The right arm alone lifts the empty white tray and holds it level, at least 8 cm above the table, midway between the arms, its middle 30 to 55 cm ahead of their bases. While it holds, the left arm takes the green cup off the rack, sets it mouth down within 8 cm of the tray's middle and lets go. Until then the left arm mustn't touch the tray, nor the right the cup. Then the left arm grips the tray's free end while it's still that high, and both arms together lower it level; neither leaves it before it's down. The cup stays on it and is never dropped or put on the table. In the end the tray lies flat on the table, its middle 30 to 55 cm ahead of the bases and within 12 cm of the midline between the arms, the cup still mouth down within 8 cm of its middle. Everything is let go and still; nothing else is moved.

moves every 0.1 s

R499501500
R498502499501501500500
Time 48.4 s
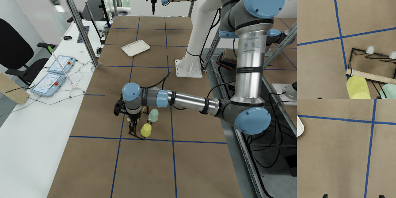C556 R517697707498600495496505600088 L483690328499600498520502598088

R495505497501502500500
R492509495502504501500
R488513492503506502500
R485517489504508502500
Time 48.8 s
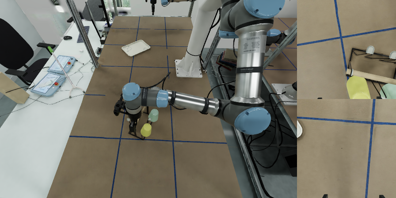C556 R516699706497600497498503600088 L483690328499600498520502598088

R482521485505509503500
R479525481505511504500
R476528477505512505500
R474530472504514507500
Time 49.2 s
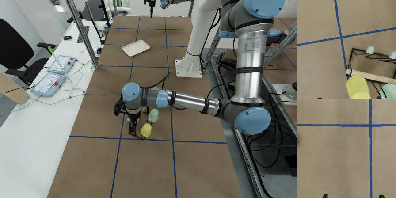C556 R511705702494600501507499600088 L483690328499600498520502598088

R473532467503515508500
R473534461501516509500
R473536456499517510500
R474537450497518511500
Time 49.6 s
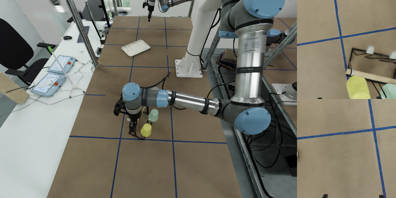C556 R505713694487599504520498598088 L483690328499600498520502598088

R476537445495519512500
R478537440493520512500
R481537436490520512500
R485536432488521512500
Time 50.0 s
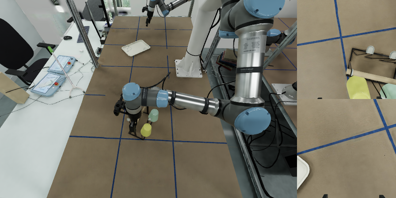C556 R499722680478598502536506593088 L483690328499600498520502598088

R489534429485521511500
R493532428483521511500
R498530427481521509500
R502527427480521508500
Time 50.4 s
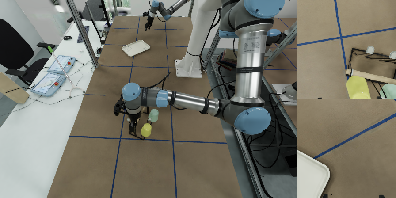C556 R497729663469595494550522584088 L483690328499600498520502598088

R506525429479520506500
R509522432479519505500
R511519436479518503500
R513517441480517502500
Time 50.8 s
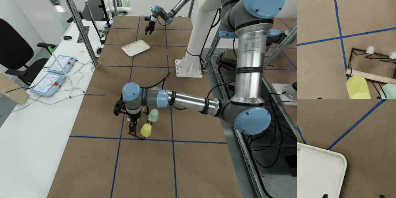C556 R499735647463591484561537570088 L483690328499600498520502598088

R513514446481515501500
R513512453483514500500
R512509460485511500500
R510507468488509500500
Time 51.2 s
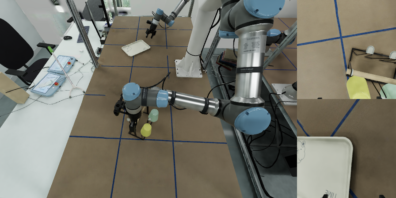C556 R502738635460588475568547556088 L483690328499600498520502598088

R508505477491506500500
R505503486494504500500
R503502492496502500500
R501501495
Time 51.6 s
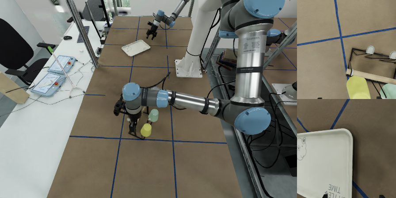C556 R504739631459587471571550550088 L483690328499600498520502598088

R501500497
R500500498
hold
hold
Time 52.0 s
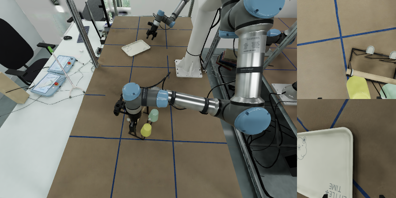C556 R504739630459586471571551549088 L483690328499600498520502598088

hold
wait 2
R496504503501500500460
R492508504501500500460
R489512506501500500460
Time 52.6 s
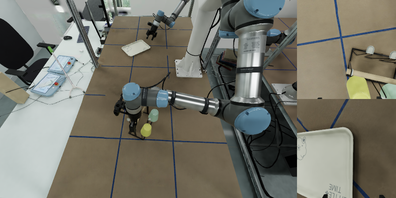C556 R503740631459586471571550550081 L483690328499600498520502598088

R488512506
R488513506500500500460
R488512505500500500460
R489512505500500500470
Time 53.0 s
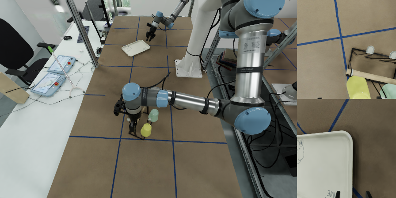C556 R500743632459587471571550550043 L483690328499600498520502598088

R489511504500500500470
R490510504500500500479
R491509504500500500493
R492507503
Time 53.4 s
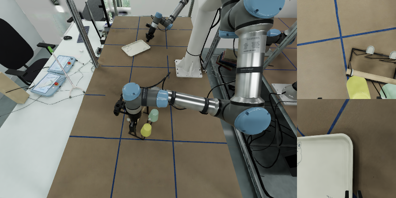C556 R498745633459587471571550550017 L483690328499600498520502598088

R493507502
R494507501
R495506500
R496506499
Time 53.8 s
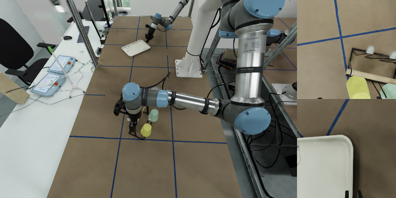C556 R497747633459587471571550550017 L483690328499600498520502598088

R496506499
R497505499
R497505499
R497504499
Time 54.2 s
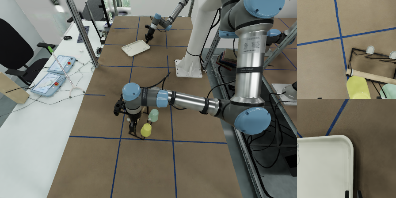C556 R496749633459587471571550550017 L483690328499600498520502598088

R498504499
R498504499
R498504499
R498504499
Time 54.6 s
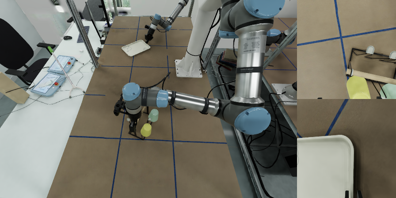C556 R495749632459587471571550550017 L483690328499600498520502598088

R498503499
R498503499
R498503499
R498503499500500500494
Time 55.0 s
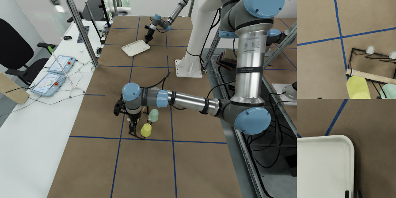C556 R495750632459587471571550550017 L483690328500600498520502598088

R499503499500500500494
R499503499500500500494
R499502499
R500502500
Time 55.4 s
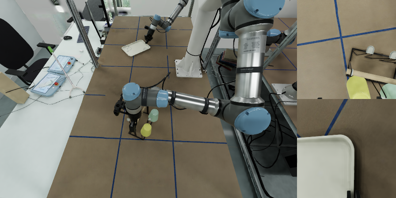C556 R494751632459587471571550550011 L483690328500600498520502598088

hold
hold
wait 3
R500500500500500500488
R500500500500500500488
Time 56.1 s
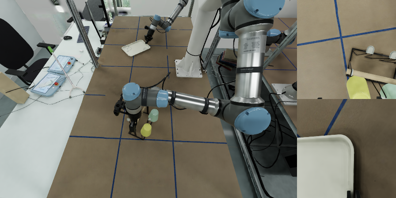C556 R494751632459587471571550550011 L483690328500600498520502598088

R500500500500500500488
hold
R500501501500500499494
R500501501500500499494
R500501501500500499494
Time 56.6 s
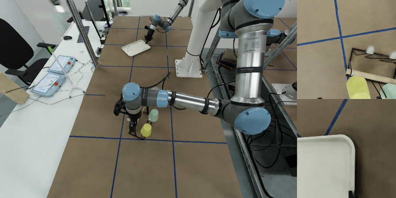C556 R494751632459586471571550550006 L483690328500600498520502598088

hold
hold
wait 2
R500496500498501503494
R500491500496501507494
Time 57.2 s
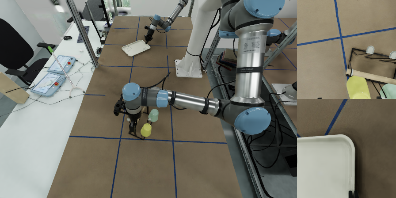C556 R494751632459586471571551549006 L483690328500600498520502598088

R500485500493501511494
R499480500491500514494
R499481501491500513494
R500479501493500511494
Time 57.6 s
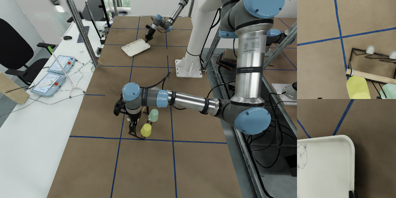C556 R494747631450580465565560546005 L483690328500600498520502598088

R500478501494500508495
R500477501496500506495
R500474500496500505495
R500474499497500504495
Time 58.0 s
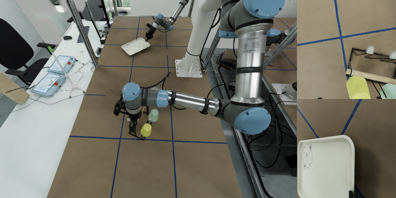C556 R494742632446575462562566543005 L483690328500600498520502598088

R499478500497500504495
R499477500498500503495
R499477500
R499475500
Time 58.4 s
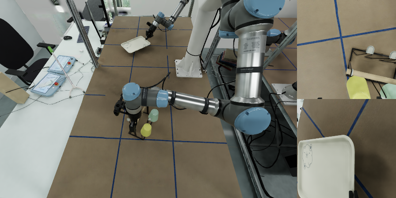C556 R494737632444573461560568542005 L483690328500600498520502598088

R499478500
R499483500
R499489501
R499493501
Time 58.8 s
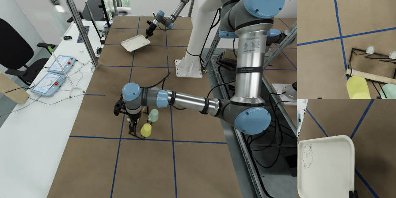C556 R494733632444573461560568542005 L483690328500600498520502598088

R500496501
R500497501
R500498500
R500498500
hold
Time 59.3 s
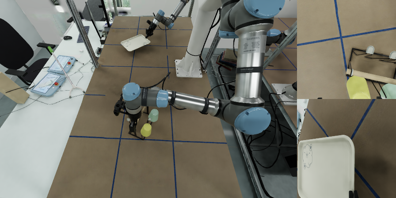C556 R494732632444573461560568542005 L483690328500600498520502598088

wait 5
R500502492500497499495
R501505470501490498495
R503508438501478497495
R506508403501466497495
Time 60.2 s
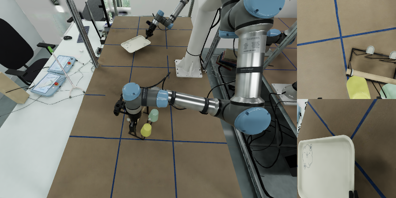C556 R494733625448574457557567547005 L483690328500600498520502598088

R510503373500454497495
R509500394500461498495
R514492383499456499495
R518482380497453501495
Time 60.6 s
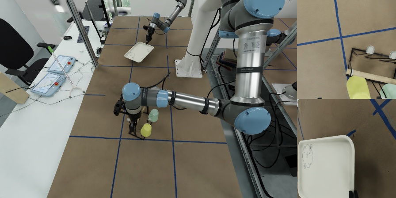C556 R497733598467575442539566564005 L483690328500600498520502598088

R522474377495450503495
R523470386494452504495
R520472410495461504495
R514479440496474503495
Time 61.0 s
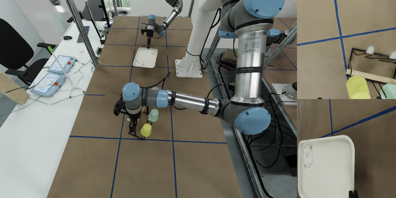C556 R502727571490572431511570571005 L483690328500600498520502598088

R508487465498484502495
R504493482499492501495
R502497491499496500495
R501498495
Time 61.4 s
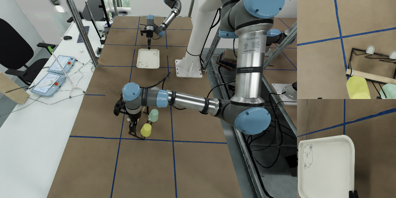C556 R503725565496571429503571571005 L483690328500600498520502598088

R500499497
hold
hold
hold
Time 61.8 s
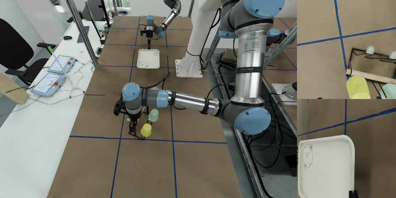C556 R503725564497570429503571570005 L483690328500600498520502598088

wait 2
L501501500500499500500
L505505501500496501500
L511511503500491501500
L518517505500486502500
L524521508500481503500
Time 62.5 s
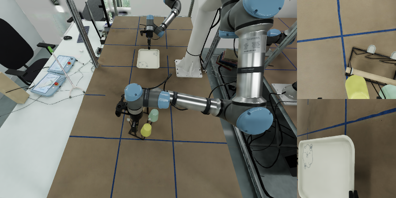C556 R503725564497570429503571570005 L485692329499600498514502599088

L530524510500477504500
L534525512501474504500
L536524513501472504500
L536521513502473504500
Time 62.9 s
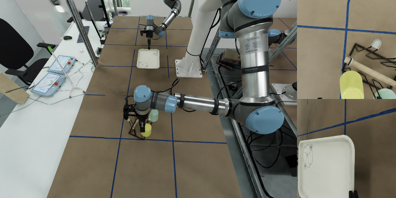C556 R503725564497570429503571570005 L493698331496600498493502600088

L534518512502475504500
L530514511502479504500
L523510508502484503500
L515506506501489502500
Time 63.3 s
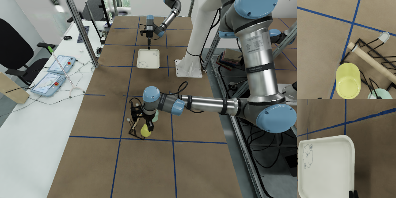C556 R503725564497570429503571570005 L500702334493600498474500597088

L509503504501494501500
L505501502501497501500
L502500501
hold
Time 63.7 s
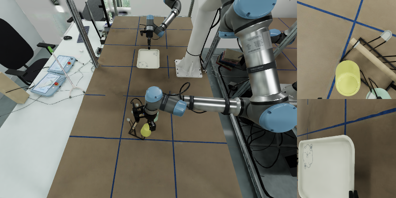C556 R503725564497570429503571570005 L501703334493600499471499596088

hold
hold
hold
hold
L499505499500497501492
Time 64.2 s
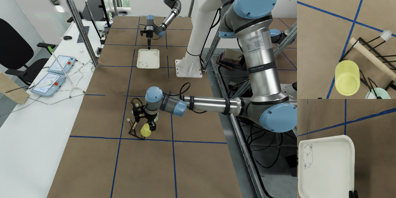C556 R503725564497570429503571570005 L502703335492600499471499596088

L498511499500494503492
L497517498500491504492
L496521497500489505490
L497518498500491504500
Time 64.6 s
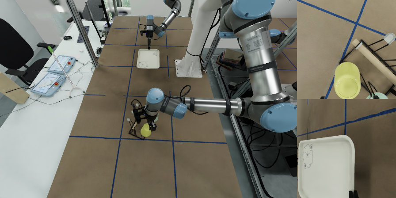C556 R503725564497570429503571570005 L501706334489599499465497594080

L497519498501490504500
L497520498501490504500
L497518498501491504500
L497520498500493503500
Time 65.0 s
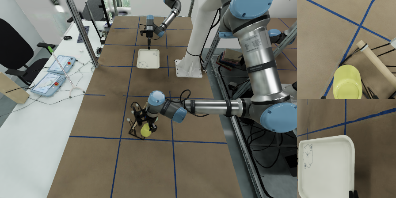C556 R503725564497570429503571570005 L500710334486599499458495590078

L497521498500495502500
L497523498500497502500
L497522498
L497520499
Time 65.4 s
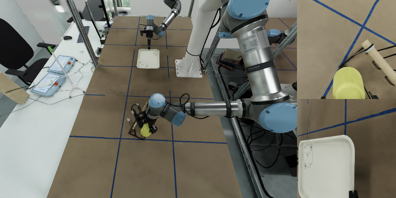C556 R503725564497570429503571570005 L499715334484599498455494589078

L497518500
L497515500
L497513500
L498510500
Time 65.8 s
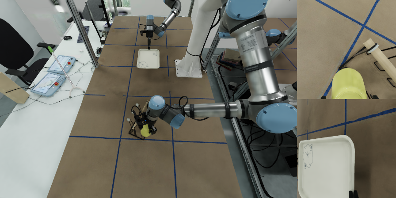C556 R503725564497570429503571570005 L499719334484599498454494589078

L498507500
L499504500500500500460
L499502500500500500460
L499502500500500500460
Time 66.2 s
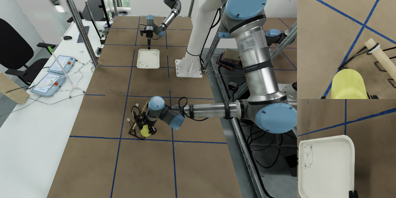C556 R503725564497570429503571570005 L499720334484599498454494589073

hold
L499501500500500500460
L500501500500500499460
L500501500500500499460
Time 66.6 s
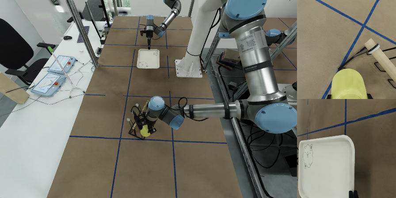C556 R503725564497570429503571570005 L498720334483599498454494589061

L500501500499500499460
hold
hold
hold
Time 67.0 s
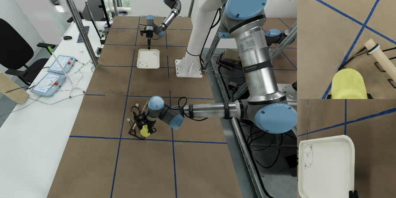C556 R503725564497570429503571570005 L498720334484599498454494589061

hold
L502494500
L502488500
L503483500
L504478500
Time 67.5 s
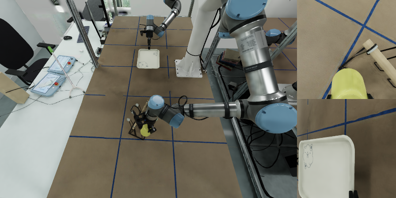C556 R503725564497570429503571570005 L499718334484599498455495589061

L504480500
L504479500
L504478500
L504477500
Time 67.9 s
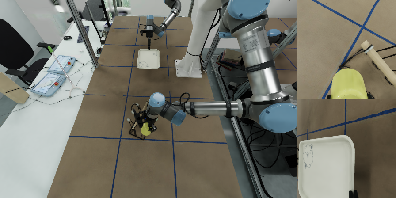C556 R503725564497570429503571570005 L499713334484599498455495589061

L505476500
L505475500
L505475500
L505476500
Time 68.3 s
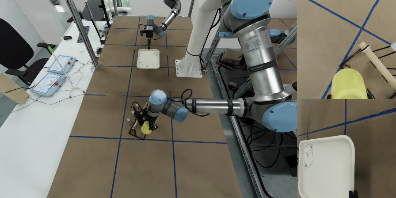C556 R503725564497570429503571570005 L500707334484599498455495589061

L504476500
L503476500
L503476500
L502475500
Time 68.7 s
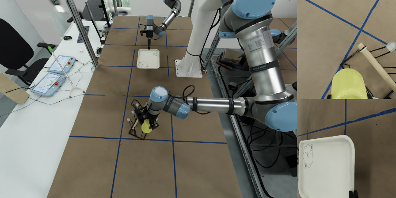C556 R503725564497570429503571570005 L501702334484599498455495589061

L502475500
L502474500
L502476500
L501476500
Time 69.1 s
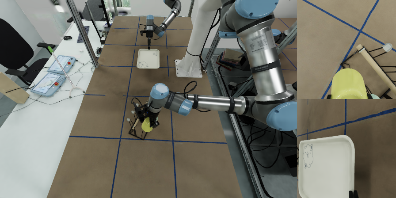C556 R503725564497570429503571570005 L502696334484599497454495589061

L501476501
L500475501
L500475501
L500474501
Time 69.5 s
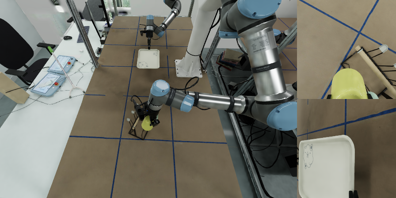C556 R503725564497570429503571570005 L502690334484599497454495589061

L500474500
L500476500
L500476500
L500476500
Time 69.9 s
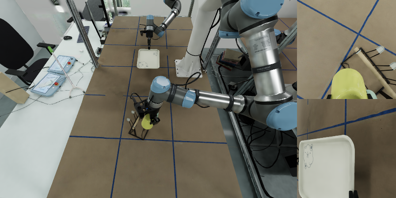C556 R503725564497570429503571570005 L502685334484599497454495589061

L500475501
L500475501
L500480501
L500486501
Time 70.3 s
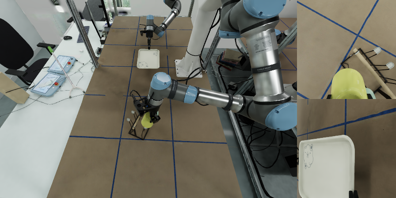C556 R503725564497570429503571570005 L502679334484599497454495589061

L500492500
L500495500
L500497500
hold
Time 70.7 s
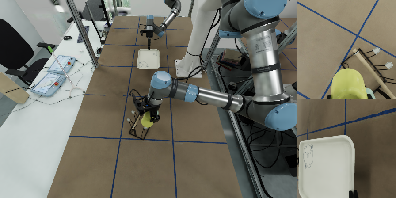C556 R503725564497570429503571570005 L502678334484599498454495589061

hold
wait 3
L497502503
L487504510500501499490
L473507523499503498490
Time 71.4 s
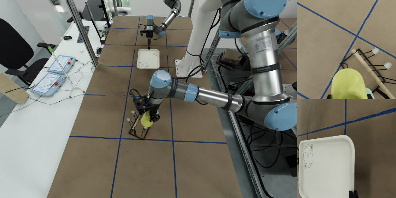C556 R503725564497570429503571570005 L501678335484599498455495589061

L456513539497506497490
L441518560496508496490
L428524585495510495490
L421530612495512494490
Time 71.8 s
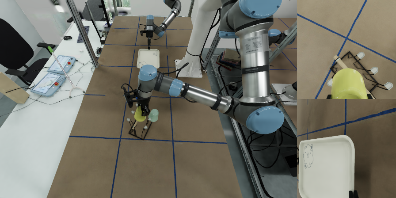C556 R503725564497570429503571570005 L487681348487599496460499592061

L438526594496510495490
L439530617496511495490
L459523589497508496490
L458528618497510496490
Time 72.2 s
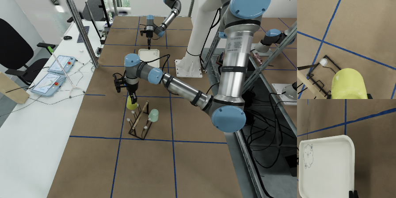C556 R503725564497570429503571570005 L472687373491599494468503595061

L462533651497512496490
L471527628498510496490
L482520598499508497490
L490522621499509497490
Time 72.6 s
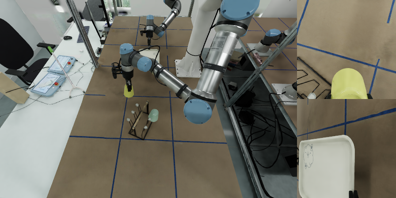C556 R503725564497570429503571570005 L464694403493599493477506597061

L500525656499511496490
L502522636500509497490
L505516604500507498490
L517516626500508497490
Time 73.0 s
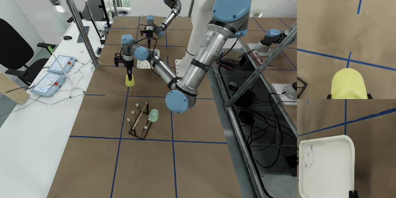C556 R503725564497570429503571570005 L464698434495600493484506599061

L533514655501510496490
L530512635501509497490
L526508602501507498490
L539505617502507497490
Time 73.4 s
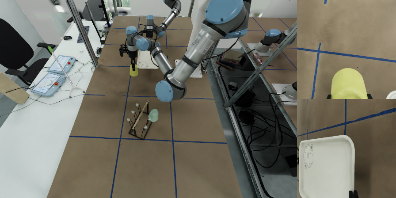C556 R503725564497570429503571570005 L470701465496600494492506599061

L554501636502508497490
L548500616502507497490
L561495630502508497490
L547495594502506497490
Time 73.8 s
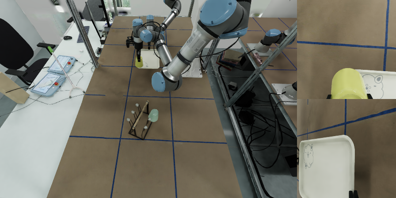C556 R503725564497570429503571570005 L482701494498600496498504600061

L555491600502506497490
L559488597503506497490
L559486591503505497490
L550488574502504498490
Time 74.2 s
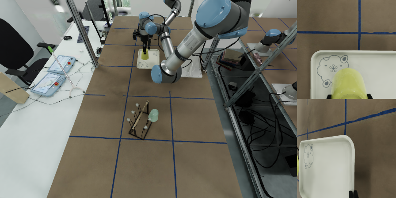C556 R503725564497570429503571570005 L495698517501600498503502600061

L535491550501503498490
L521495529
L512498515
L506500507
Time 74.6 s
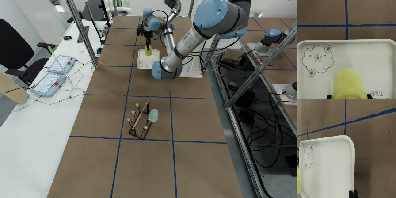C556 R503725564497570429503571570005 L501696527502600499505501600061

L503501504
L502501502
hold
hold
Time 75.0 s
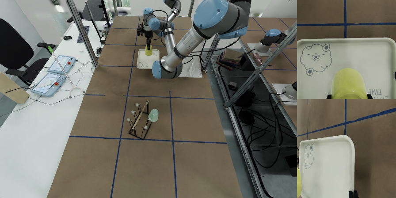C556 R503725564497570429503571570005 L502697527502600499505501600061

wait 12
L500506500
L500512500
L500518500
L500523499
L501524500501500500490
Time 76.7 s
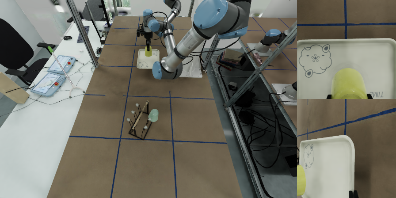C556 R503725564497570429503571570005 L501700527502600499505501600061

L501525500
L502526500
L502526500
L502527499
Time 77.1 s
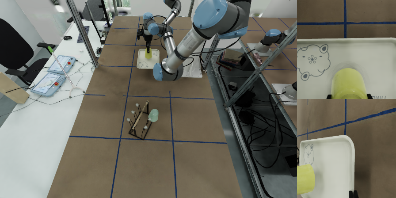C556 R503725564497570429503571570005 L501705527502600500505500600061

L502523499
L502519500
L502515500
L502511500
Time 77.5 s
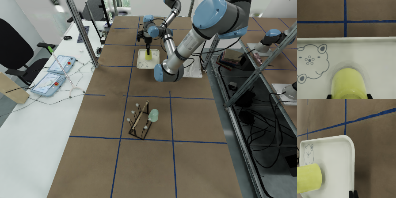C556 R503725564497570429503571570005 L501710527502600500505500600061

L502509500
L502507500
L501506500
L501505500
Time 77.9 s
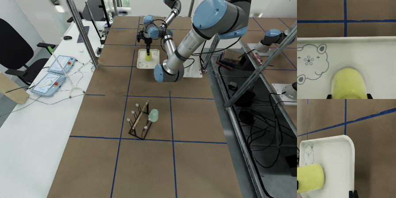C556 R503725564497570429503571570005 L501711527502600500505500600061

L501504500
L502503500500500499528
L502503501500500499528
L502502501500500499528
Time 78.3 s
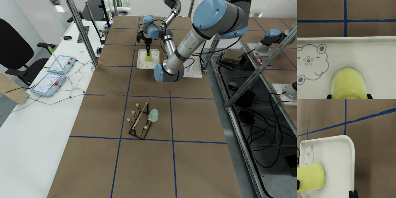C556 R503725564497570429503571570005 L501712527502600500505500600061

L502502501500500499528
L501501500500500499527
L501500500500500500510
hold
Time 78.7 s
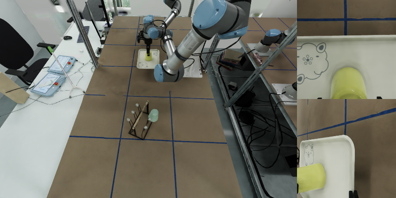C556 R503725564497570429503571570005 L502712527503600500505500600089

hold
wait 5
L500494499501500500500
L500488499503500499500
L499484499504500499500
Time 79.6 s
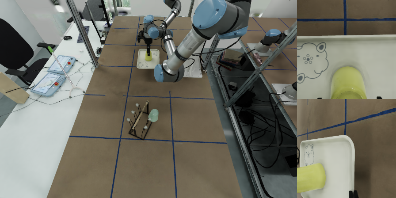C556 R503725564497570429503571570005 L502711527503600501505499600089

L498482497511500499500
L497481495518500500500
L498481494524500500500
L498481493528499500500
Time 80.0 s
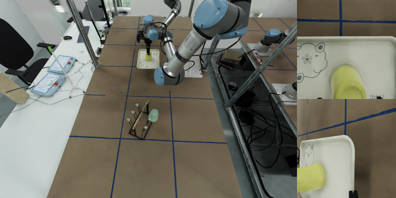C556 R503725564497570429503571570005 L502707526503599514505486599089

L499481492530499500500
L499480492531499499500
L499481492528500499500
L499482492526500499500
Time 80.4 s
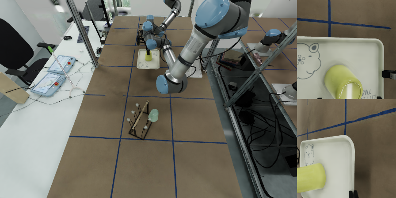C556 R503725564497570429503571570005 L502703525503593538504462592089

L499487494519500500500
L499491495512500500500
L499495497507500500500
L499497498503500500500
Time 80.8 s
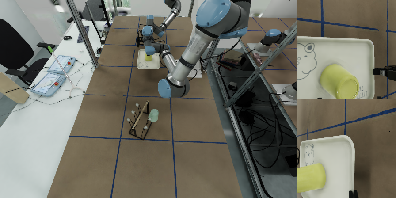C556 R503725564497570429503571570005 L502701523503587549504451587089

L499498499
L498498499
L498499500
hold
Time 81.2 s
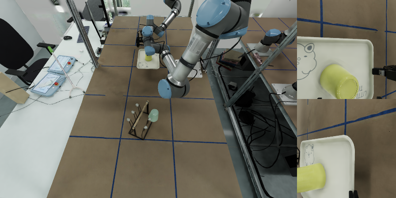C556 R503725564497570429503571570005 L502700523503587550504450587089

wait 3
L499502499
L498506493502500500500
L495513484504500500500
L492520472506499500500
L490528459508499500500
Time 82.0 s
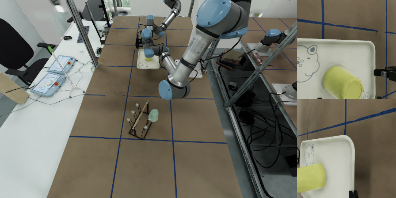C556 R503725564497570429503571570005 L500702520503585552504448585089

L490532447510499500500
L491534436511499500500
L494534428512500500500
L498532422512500500500
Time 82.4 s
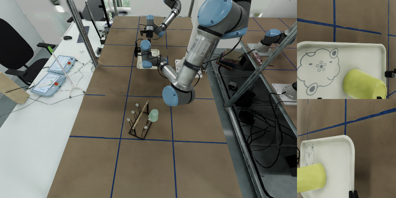C556 R503725564497570429503571570005 L498710506503580560503440580089

L502529421511500500500
L505524425510500500500
L506519434509500499500
L506513449507500499500
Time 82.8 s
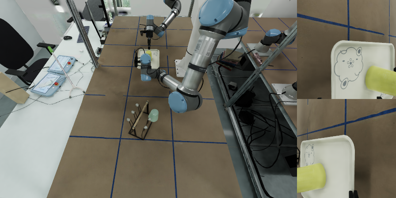C556 R503725564497570429503571570005 L498716489503575566503434575089

L505508466504500499500
L504505479
L502503489
L501502494
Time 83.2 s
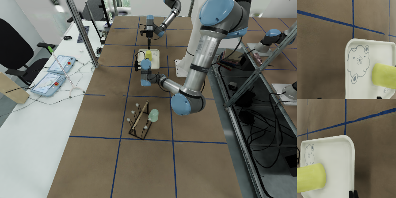C556 R503725564497570429503571570005 L499718483503573568503432573089

L501501497
L501501498
hold
hold
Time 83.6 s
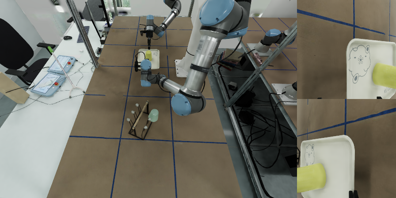C556 R503725564497570429503571570005 L499718482503573568503432573089

hold
hold
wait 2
L501504505501501500460
L501508508501501500460
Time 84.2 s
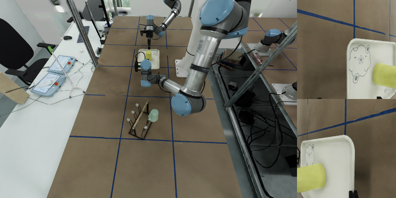C556 R503725564497570429503571570005 L499718482503573568503432573089

L502513511501500500460
L502516514
L502517515500500500460
L502518515500500500463
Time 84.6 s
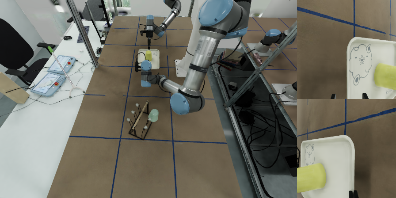C556 R503725564497570429503571570005 L500722485503572569503431572048

L502516514500500500477
L502514512500500500476
L501511510500500500482
L501508507500500500494
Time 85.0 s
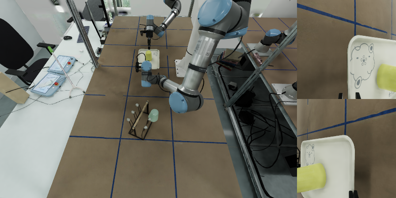C556 R503725564497570429503571570005 L500725488503573569503431572025

L501505505
L500503503
L500502502500500500476
L500501502500500500476
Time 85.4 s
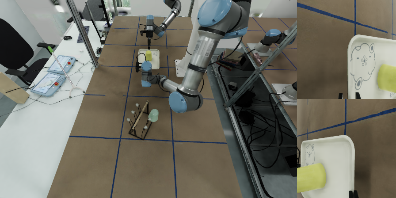C556 R503725564497570429503571570005 L500726488503573569503431572025

L500501501500500500476
hold
L500501501500500500486
hold
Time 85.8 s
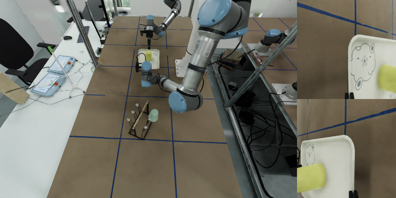C556 R503725564497570429503571570005 L500726489503573569503431573005

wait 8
R500505500 L501504500
R500510500 L501509500
R500516500 L501514500
R500521500 L500518500
R500523500500500499495 L500521500500500499496
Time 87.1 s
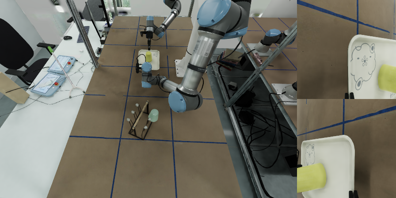C556 R503728564497570429503571570005 L500729489503573569503431573005

R500521500 L500519500
R500521500 L500520500
R500522500 L500520500
R500523499500500499495 L500521499500500499496
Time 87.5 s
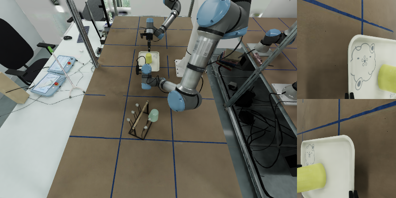C556 R503733564497570429503571570005 L500734489504573569502431573005

R500521499 L500519499
R500521499 L500519499
R500520500500500499495 L500518499499500499496
R500519500 L500518500
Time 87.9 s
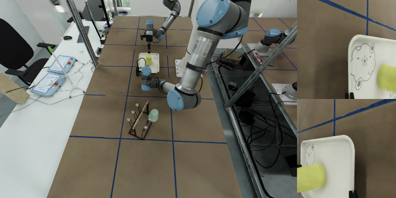C556 R503738564498570429504571570005 L500739489504573569502431573005

R500518500500500499495 L500517500
R500516500 L500516500
R500515499499500499495 L500514499500500499496
R500514499 L500513499
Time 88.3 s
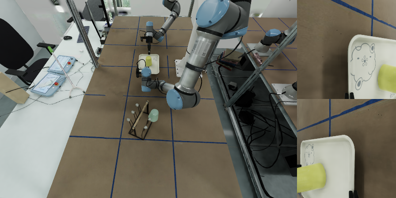C556 R504742564499570429504571570005 L500743489505573568501432573005

R500512499 L500512499
R500511499 L500511499
R500510499 L500510499
R499509499500501499495 L500509499
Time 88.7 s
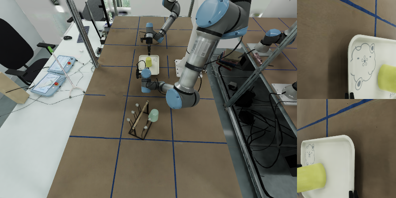C556 R504745564499570428505572570005 L500746489505573568501432573005

R499509500 L500508499
R499508500 L499507499
R499507500 L500506500
R500507500 L500506500500500499496
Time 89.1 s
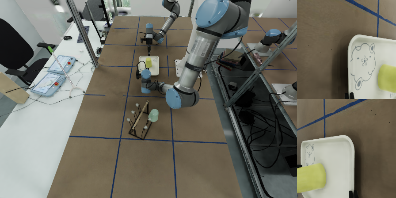C556 R504746564499570428505572570005 L500747489505573568501432573005

R500505500 L500505500
R500505500 L500504499
R500504499 L500504499
R500504499 L500504499
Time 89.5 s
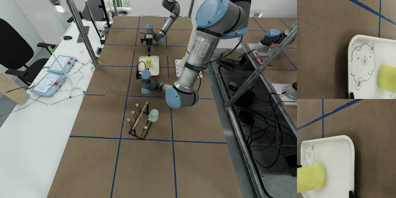C556 R504748564499570428506571570005 L500749489506573568500432573005

R500504499 L500504499
R500505499 L500504499
R499505499 L500504499
R499505500 L500504499
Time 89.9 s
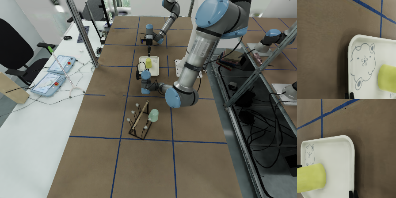C556 R504749564499570428506571570005 L500750489506573568500432573005

R499505500 L500504499
R500504500 L500504500
R500504500 L500504500
R500504500 L500503499
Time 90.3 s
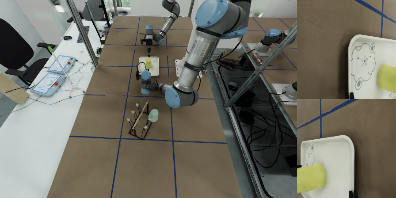C556 R503749564499570428506571570005 L500750489506573568500431573005

R500503499 L500503499
R500502499 L500502499
hold
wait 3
R500501499 L499502499499500501496
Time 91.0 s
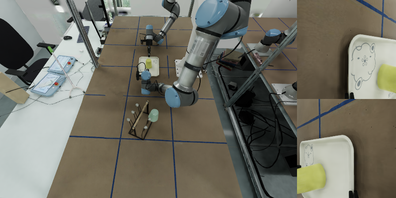C556 R503750564499570429506571570005 L500751489506573569500431573005

R500500499500500501514 L499501499499500501514
R500499499500500501505 L499500499499500501506
R500497501500499501505 L499498498499500501506
R500495502500499501505 L500496496500500500506
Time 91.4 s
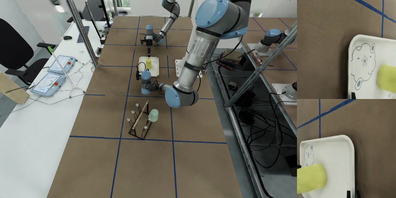C556 R503750564498570429505571570012 L500751489505573568501432573012

R500492508 L500492492
R500489513 L499490487
R499490513 L498490488
R500487513 L498487487
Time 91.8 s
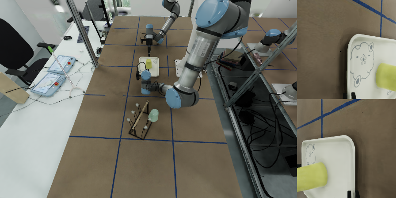C556 R504748566499570428505572570010 L501749487506573568501432573011

R500485513 L498485487
R500482513 L498482486
R500483512 L498482487
R500482513500500500530 L498481487499500500530
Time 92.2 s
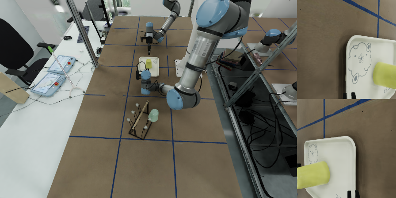C556 R504744568499570428505572570010 L500745485506573568501431573011

R500481513500500500530 L498480487499500500530
R500480514500500500530 L498479487499500500530
R500481513500501500530 L498481488500500500530
R500481513500501500540 L498481487500500500540
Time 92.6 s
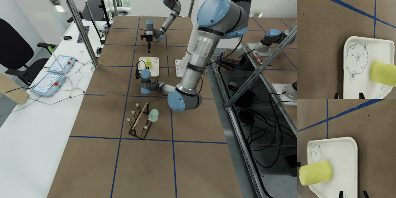C556 R504740571499570428505572570039 L500741482506573568501432573039

R500480513500501500540 L498480487500500501540
R500479513500500500540 L498479486500499500540
R500481512500500500540 L499481487500499500540
R500486510500500500536 L499486490500499500538
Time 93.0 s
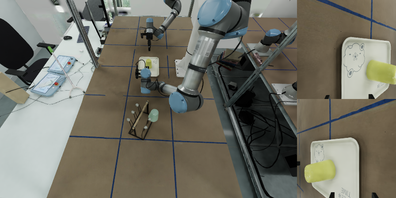C556 R504735573499570428505572569073 L500736480506573568501432573073

R500491507500500500520 L499491493500500500522
R499495505500500500508 L499495495500500500509
R499497504500500500508 L499497496500500500508
R499498503 L498498497
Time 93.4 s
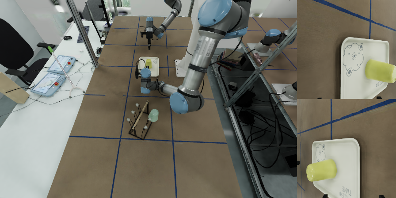C556 R504734574499569428505572569087 L500735479506573568501432573088

R499499502 L498499497
L498499498
L499499498
hold
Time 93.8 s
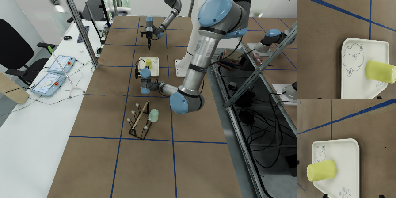C556 R504733575499569428505572569087 L500734478506573568501432573088

hold
hold
hold
hold
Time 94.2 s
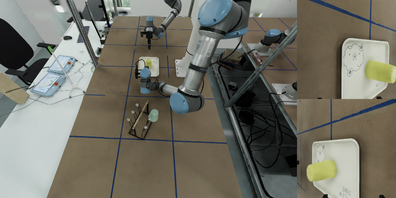C556 R504733575499569428505572569087 L500734478506573568501432573088

hold
hold
hold
hold
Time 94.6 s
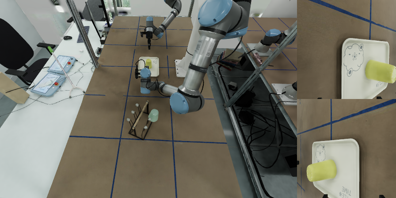C556 R504733575499570428505572569087 L500734478506573568501432573088

hold
hold
hold
hold
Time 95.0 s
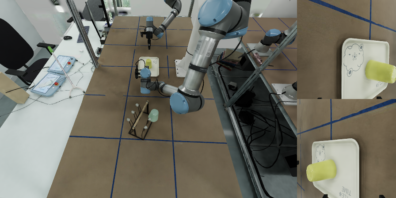C556 R504734575499570428505572569087 L500734478506573568501432573088

done
